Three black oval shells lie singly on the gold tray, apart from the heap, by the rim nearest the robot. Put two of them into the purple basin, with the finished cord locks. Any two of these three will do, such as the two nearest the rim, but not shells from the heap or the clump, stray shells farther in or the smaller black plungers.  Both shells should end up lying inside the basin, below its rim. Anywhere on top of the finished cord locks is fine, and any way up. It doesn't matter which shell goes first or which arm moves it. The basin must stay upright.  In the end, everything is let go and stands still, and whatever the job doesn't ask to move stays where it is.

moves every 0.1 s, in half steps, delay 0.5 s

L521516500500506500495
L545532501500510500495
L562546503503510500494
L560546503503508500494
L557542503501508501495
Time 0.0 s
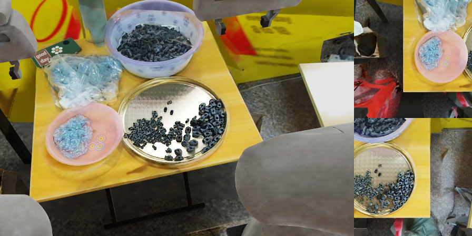C552 R532597381501600503597498524079e556514266 L416602350502600496597499523078e440514240

L536524503500504500494
L537526504500504500494
L543532501501506499494
L564548501503508500494
L541530502503504500494
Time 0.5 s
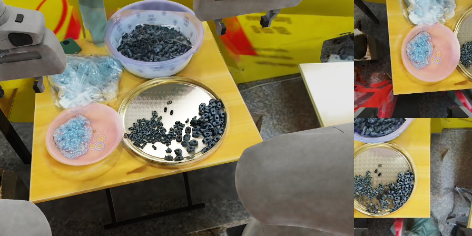C552 R532597381501600503597498524078e556514266 L428610350502600497599499515062e439513241

L536526503500504500494
L544530502500506500494
L565546503500508500494
L541532502501504499494
L534526504501504499494
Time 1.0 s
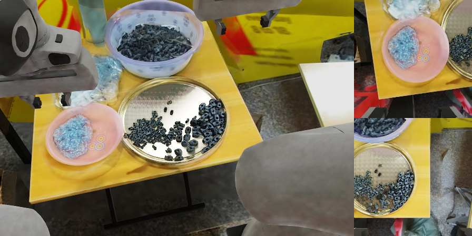C552 R532597381501600503597498524078e556514266 L439618350501600497600499510043e437511246

L544530502503506500494
L565548500501508501494
L543534501500506500494
L534526504500504500495
L544528505501506499495
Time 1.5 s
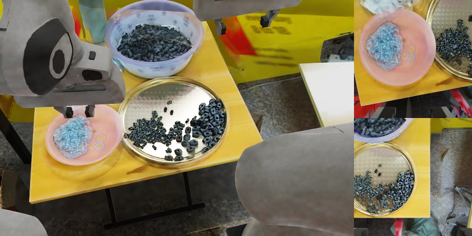C552 R532597381501600503597498524078e556514266 L450627351501600497600499505024e437509255

L564546501500508500495
L541532502
L534526504500504500495
L543530504503508500495
L562550500503508500500
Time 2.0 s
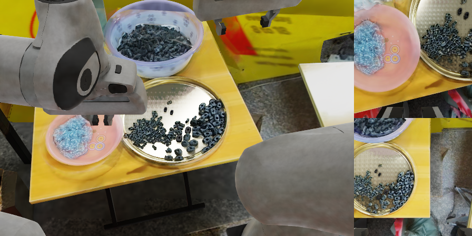C552 R532597381501600503597498524078e556514266 L461635351500600498600500498007e439508265

L540534504
L530530506500504500500
L536536505501508501500
L554554500500508500500
L537538504
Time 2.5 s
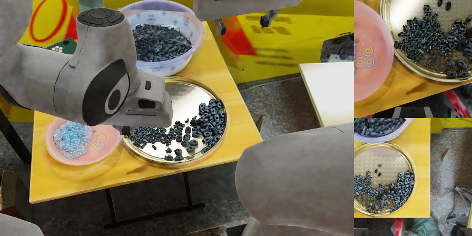C552 R532597381501600503597498524078e556514266 L474644351501600498600499492000e442508279

L522526506501502501500
L521524503
L528536499500504500500
L521532503
L512520505
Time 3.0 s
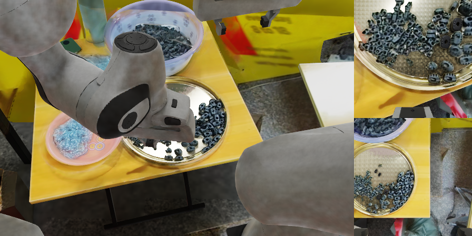C552 R532597381501600503597498524078e556514266 L485655351501600498599499487000e445512297

L513514501
L511514499
L509514502
L509514502
L510514501
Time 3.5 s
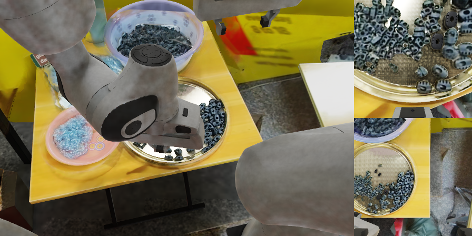C552 R532597381501600503597498524078e556514266 L490662351500600499599500485000e447517307

L509512502
L504508501
hold
hold
hold
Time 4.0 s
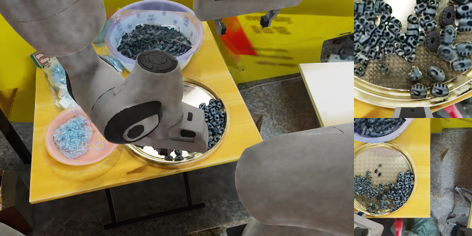C552 R532597381501600503597498524078e556514266 L492665351500600499599500485000e449519310

hold
L502506504501504501500
L502510507501508501500
L503510508500508500500
L502510507500508500500
L502512507501508499500
L502510507501506499500
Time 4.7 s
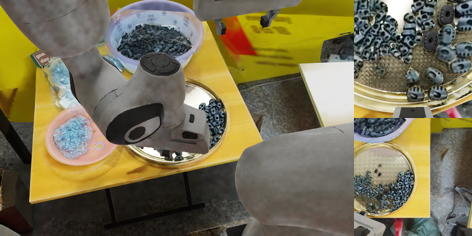C552 R532597381501600503597498524078e556514266 L493666351500600499599500484000e451520311

L502512504
L502512504
L502512504
L503512503
L500512503
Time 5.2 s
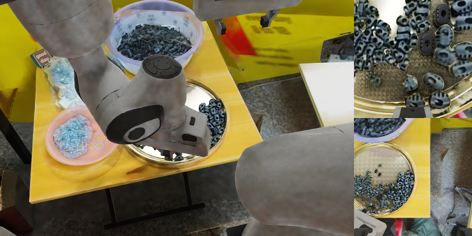C552 R532597381501600503597498524078e556514266 L493669353500600500597500477000e452522314

L501508501
L501506501
L501502501
L500504500
L500506500
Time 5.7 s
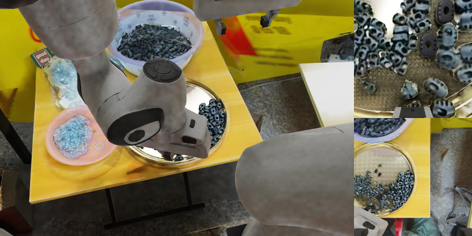C552 R532597381501600503597498524078e556514266 L493672354500600500597500476000e453524316

L500506500
L500500500
hold
hold
hold
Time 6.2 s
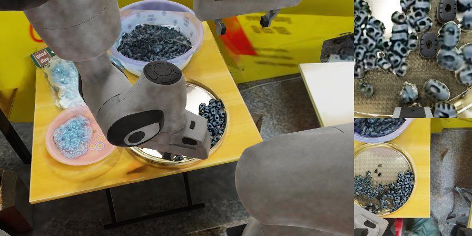C552 R532597381501600503597498524078e556514266 L493673354500600500597500476000e454525317

L497500500
L496500502
L487500505
L483500506
L480500507
L482500505
L487500502
L492500500
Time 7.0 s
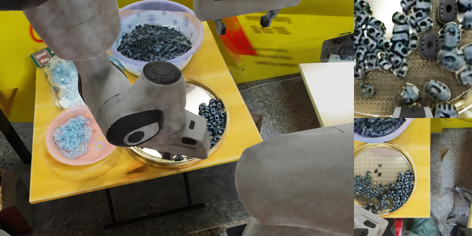C552 R532597381501600503597498524078e556514266 L493673354500600500597500476000e454525317

L494500500
L494494500
L497490500
L500486497500500500529
L505486494500500500529
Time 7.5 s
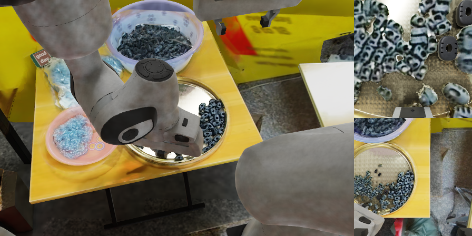C552 R532597381501600503597498524078e556514266 L489673355500600500597500476000e452524318

L503492494500500500519
hold
hold
hold
hold
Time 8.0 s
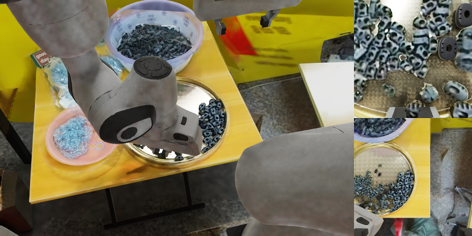C552 R532597381501600503597498524078e556514266 L489671355500600500597500476020e451523317

hold
L499506501500504500500
L500512503500508500500
L501510501
L503512503
L501512501
L501512501
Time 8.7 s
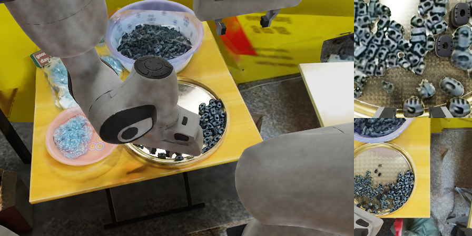C552 R532597381501600503597498524078e556514266 L489670355500600500597500476028e451523316

L503512500
L501508501
L500506500
L503504500
hold
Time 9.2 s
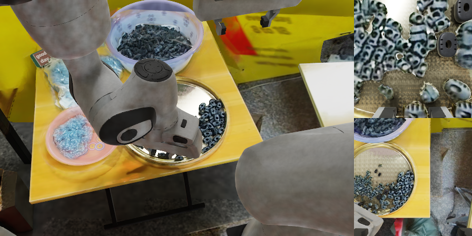C552 R532597381501600503597498524078e556514266 L489673355500600500596500473028e452524318

hold
hold
hold
hold
hold
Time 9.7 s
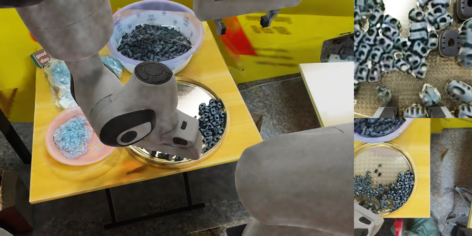C552 R532597381501600503597498524078e556514266 L489674355500600500596500473028e453525319

L500502500500500500495
L500502500500500500495
L500502500500500500494
L500502500500500500494
L499502499500500500495
L499502499499500499495
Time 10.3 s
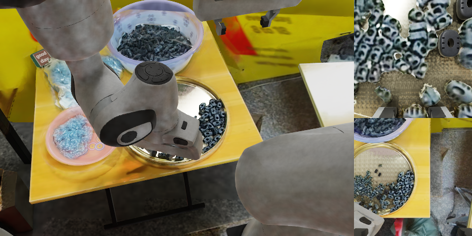C552 R532597381501600503597498524078e556514266 L489674355500600500596500473028e453525319

L499492499499500499507
L499480499
L497452506
L495428514
L485420546500498503500
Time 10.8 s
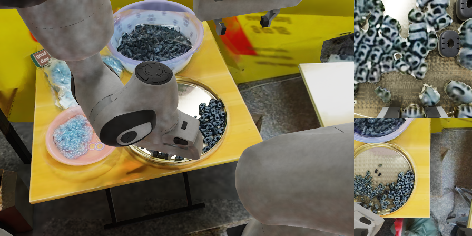C552 R532597381501600503597498524078e556514266 L489674355500600500596500473021e453525318

L480428569499496501500
L481452577499496499500
L485470567499496499500
L486480560499496501500
L495488536
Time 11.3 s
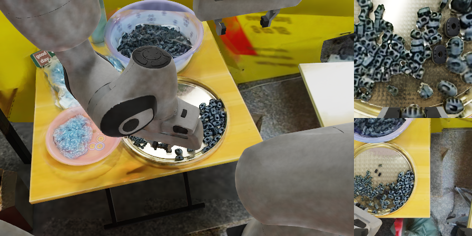C552 R532597381501600503597498524078e556514266 L489664358501600500596500473021e447520313

L490484540499498501500
L487482547499496499500
L482474570
L491484543
L495488536500498500500
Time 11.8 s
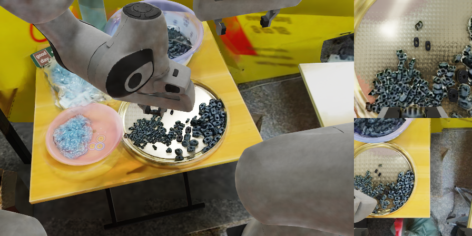C552 R532597381501600503597498524078e556514266 L485654376500600500597500477021e442518311

L489482547
L482474573500496500500
L489484542
L496488537497498500500
L491486549499496499500
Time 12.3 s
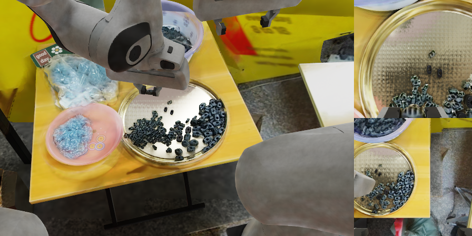C552 R532597381501600503597498524078e556514266 L482651388500600500598500479021e440520314

L482480573
L488490543
L493492537499498501500
L492488550500496500500
L484486574
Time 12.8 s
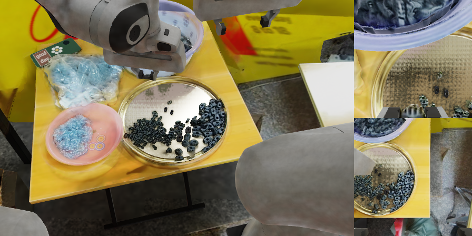C552 R532597381501600503597498524078e556514266 L479647400500600500598500482021e439522318

L489494544
L493496540497498500500
L491492551499496501500
L482492576500496500500
L489498544
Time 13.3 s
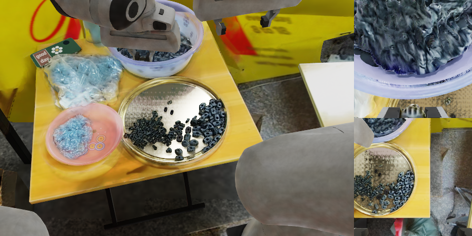C552 R532597381501600503597498524078e556514266 L476644415500600500599500485021e438527324

L493504537500498500500
L491506549499496501500
L485512567
L492510544
L498512523500498500500
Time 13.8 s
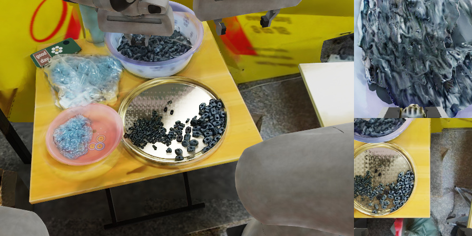C552 R532597381501600503597498524078e556514266 L472644430500600500599500488021e437534332

L498514514
L495524520500498500500
L497522519
L498510514501498499500
L500500508
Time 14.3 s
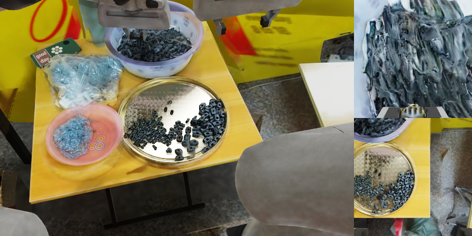C552 R532597381501600503597498524078e556514266 L470648441500600499600500490021e438544339

L500502506
L499506504
L499508504
L499510504
L502506504
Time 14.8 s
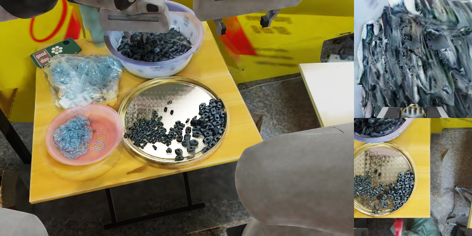C552 R532597381501600503597498524078e556514266 L469654444500600500600500492021e438548342

hold
hold
hold
hold
L500498503500500500514
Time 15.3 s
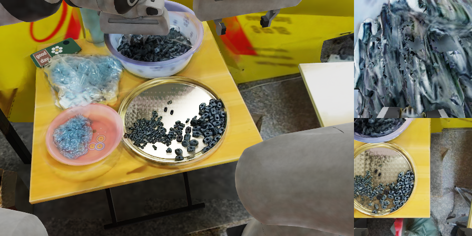C552 R532597381501600503597498524078e556514266 L469656445500600500600500493021e438550343

L500498503500500500506
hold
L504500498499500499495
hold
hold
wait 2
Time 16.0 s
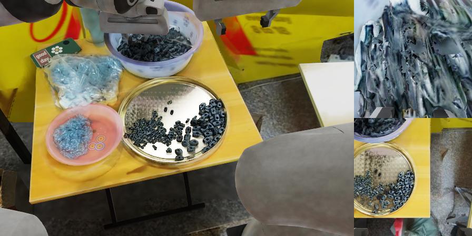C552 R532597381501600503597498524078e556514266 L469656445500600500600500493028e438551343

L500486497500498500500
L503474494500496500500
L509450478500494500500
L514436464
L519448444500496500500
L521468435500494500500
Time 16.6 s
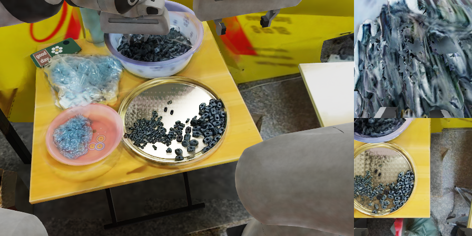C552 R532597381501600503597498524078e556514266 L469656445501600499600499493025e438550343

L523486434
L524490435503496500500
L523492434
L524498432503496500500
L524502432501494499500
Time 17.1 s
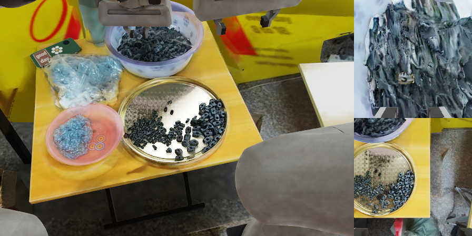C552 R532597381501600503597498524078e556514266 L472645437500600498600500497025e439540336

L524502432
L523502434501496499500
L524504435
L523506434503496500500
L524508435501496501500
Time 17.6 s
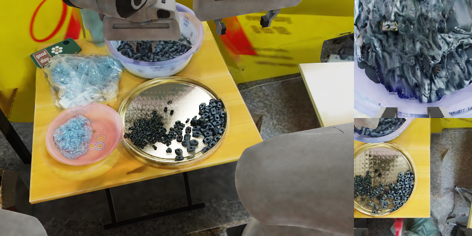C552 R532597381501600503597498524078e556514266 L477644420500600499600500500025e440530327

L521510435501496501500
L523512437501496499500
L521514435501496499500
L521514435501496499500
L523514437503496500500
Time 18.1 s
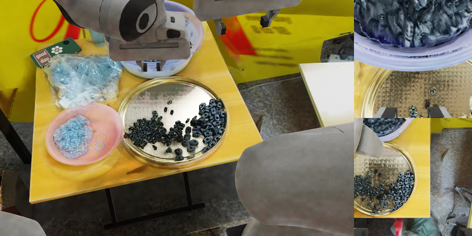C552 R532597381501600503597498524078e556514266 L483646403500600499600500503025e442524320

L523514437503494500500
L523514437
L521514438503496500500
L521514438
L520518437503496500500
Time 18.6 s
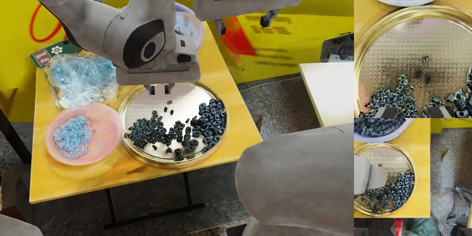C552 R532597381501600503597498524078e556514266 L489651386500600498600500507025e445520314

L521518438
L520518442500496500500
L513508465
L509510478
L508516480
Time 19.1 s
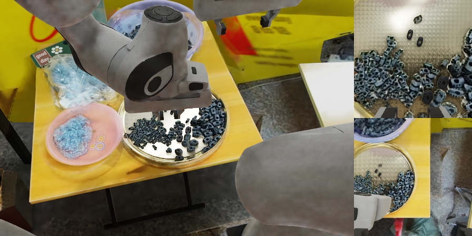C552 R532597381501600503597498524078e556514266 L495655369500600499599500510025e448518310

L510524471
L509518478
L505510488
L503506494
L503510497
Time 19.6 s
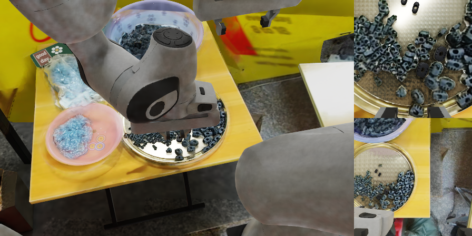C552 R532597381501600503597498524078e556514266 L498659358500600498599500512025e450518308

L503512500
L503514500
L504512498
L503512500
L503506503
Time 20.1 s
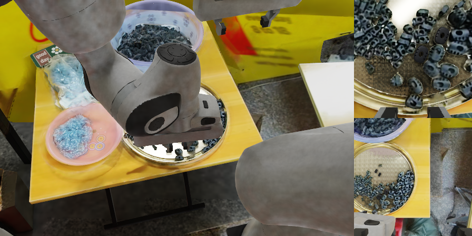C552 R532597381501600503597498524078e556514266 L500664354500600498599500512025e453520310

L503502503
hold
hold
hold
L501504501503498500500
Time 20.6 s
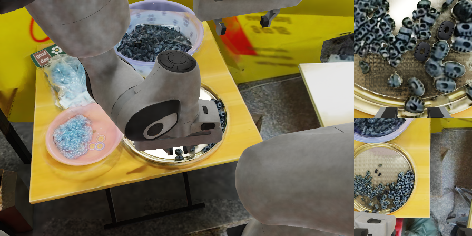C552 R532597381501600503597498524078e556514266 L500667353500600498599500512025e455522312

L501510501
L503510500
L503512500
L503512503
L501516501
L503514503
L501512501
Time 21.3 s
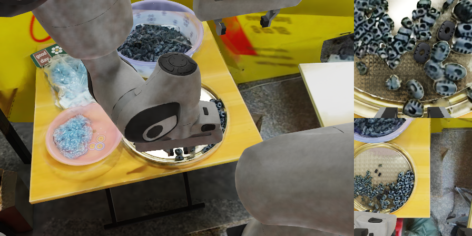C552 R532597381501600503597498524078e556514266 L500668353500600499599500513025e456522313

L501512501
L501512501
L501512501
L501510501
L503506500
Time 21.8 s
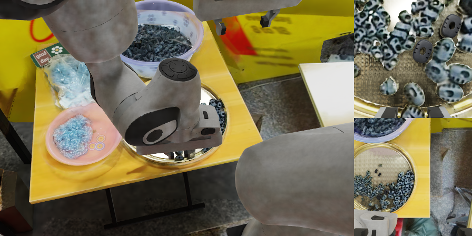C552 R532597381501600503597498524078e556514266 L500671354500600499599500513025e458525315

hold
hold
hold
L501502501500498500495
L500502500500498500495
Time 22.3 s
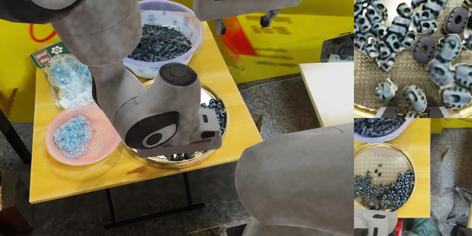C552 R532597381501600503597498524078e556514266 L500674353500600499599500513026e459526317

L500502500500500500494
L500502500500500500494
L500502500500500500495
L500502500500500500495
L500490500500500500507
L500478500
L496448507
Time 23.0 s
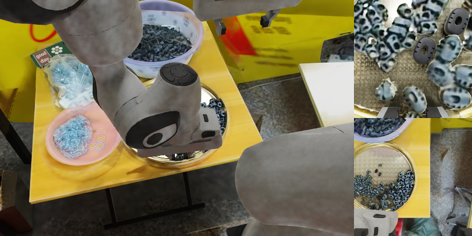C552 R532597381501600503597498524078e556514266 L500674354500600500599500514022e460526317

L491428513
L479422546
L473432571
L474456579
L477472566
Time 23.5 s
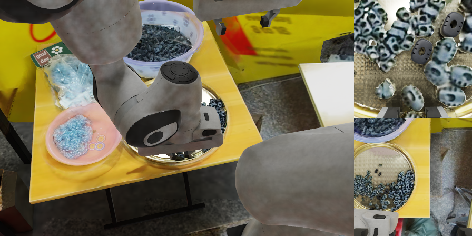C552 R532597381501600503597498524078e556514266 L501672354500600500599500514022e458525315

L484480556
L490486537
L488484540
L485484546
L479476567
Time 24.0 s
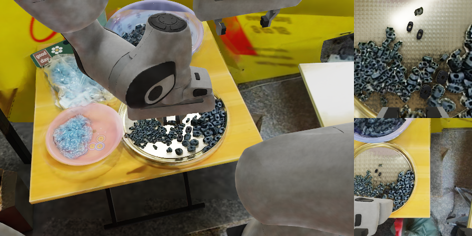C552 R532597381501600503597498524078e556514266 L495656369500600500599500514022e449518310

L484486545
L490488537
L488484546
L478474569
L483484542
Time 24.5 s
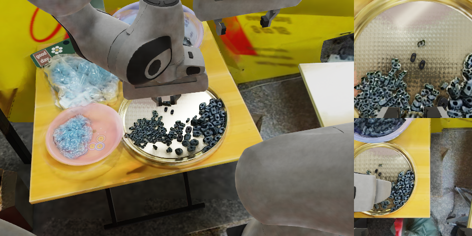C552 R532597381501600503597498524078e556514266 L491652382500600500599500514022e447519312

L490490537
L488488549
L478482572
L485488543
L490492537
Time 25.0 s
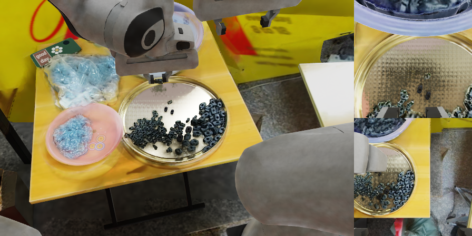C552 R532597381501600503597498524078e556514266 L487647396500600500599500514022e445522316

L488490549
L478488572
L485494546
L490498540
L488494549
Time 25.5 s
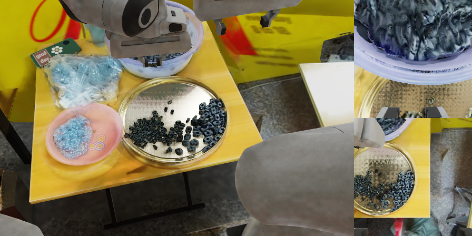C552 R532597381501600503597498524078e556514266 L483645409500600500599500514022e443525322

L478494572
L485498546
L490498540
L488494549
L478492572
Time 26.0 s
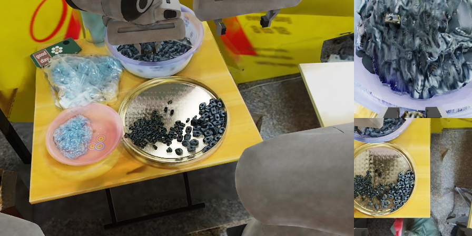C552 R532597381501600503597498524078e556514266 L479644422500600500599500514022e443530327

L485496546
L490504540
L489508550
L480514566
L486510544
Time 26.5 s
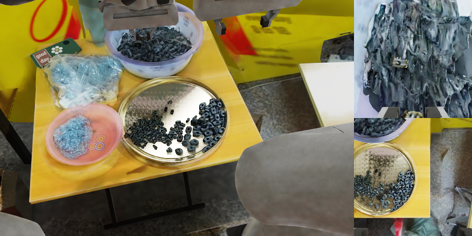C552 R532597381501600503597498524078e556514266 L475644434500600500599500514022e442537334

L497512524
L498516517
L497526519
L495524517
L499510513
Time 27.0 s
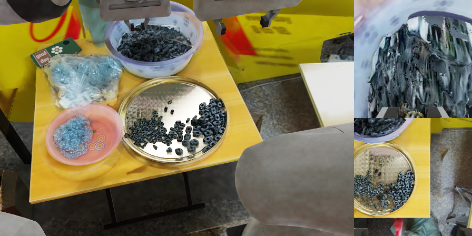C552 R532597381501600503597498524078e556514266 L470647450500600500599500514022e442550342

L499500507
L499504504
L499508504
L499510504
L500510503
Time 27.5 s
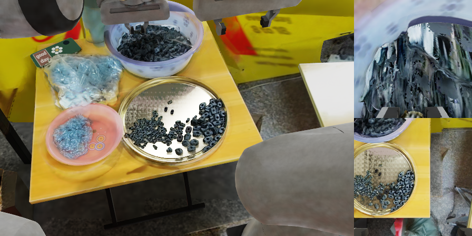C552 R532597381501600503597498524078e556514266 L469653455500600500599500514022e442557346

L500506503
hold
hold
hold
hold
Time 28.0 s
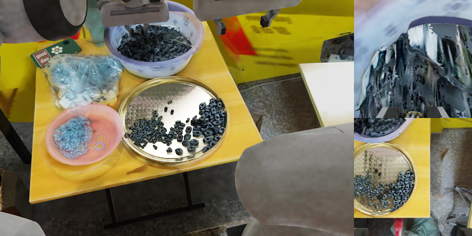C552 R532597381501600503597498524078e556514266 L468656456500600499599500514022e442560347

L501498501499502499516
L500498500499502499516
L501500499499500499511
hold
hold
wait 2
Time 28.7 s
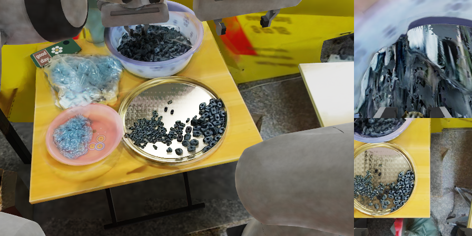C552 R532597381501600503597498524078e556514266 L468656456500600499599500513033e442561348

hold
L500484500
L500470500
L500444497
L498430493
L499418480
L499414469
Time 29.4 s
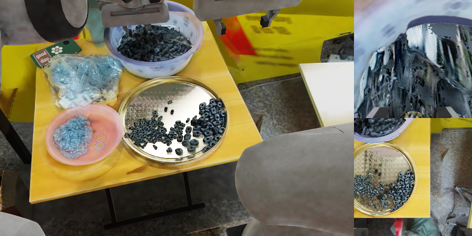C552 R532597381501600503597498524078e556514266 L468656456500600499599500513036e442561348

L500430462
L500448465
L501480482
L501496496
L500504503
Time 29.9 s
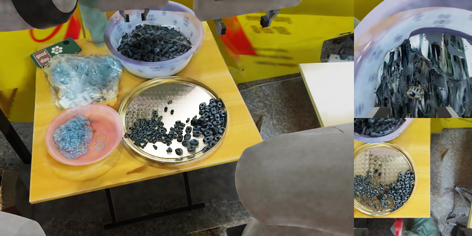C552 R532597381501600503597498524078e556514266 L468640454500600499599500513036e441552344

hold
hold
hold
hold
hold
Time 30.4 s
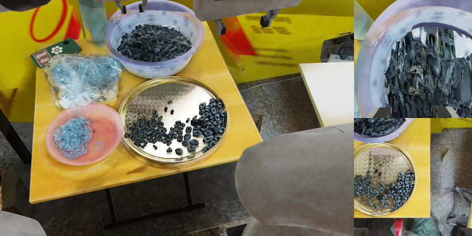C552 R532597381501600503597498524078e556514266 L468631448500600499599500513036e440542338

hold
hold
hold
hold
hold
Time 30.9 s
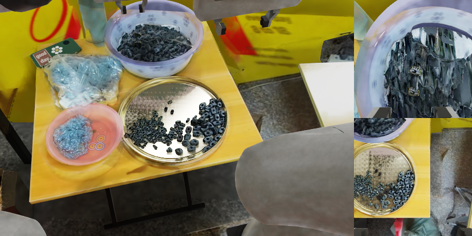C552 R532597381501600503597498524078e556514266 L468631448500600499599500513036e440542338

hold
hold
hold
hold
hold
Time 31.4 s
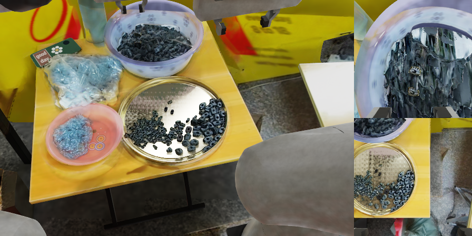C552 R532597381501600503597498524078e556514266 L468631449500600499599500513036e440542338

hold
hold
hold
hold
hold
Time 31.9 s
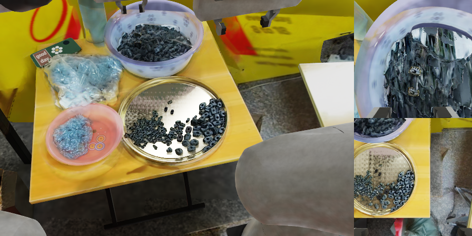C552 R532597381501600503597498524078e556514266 L468631449500600499599500513036e440542338

done
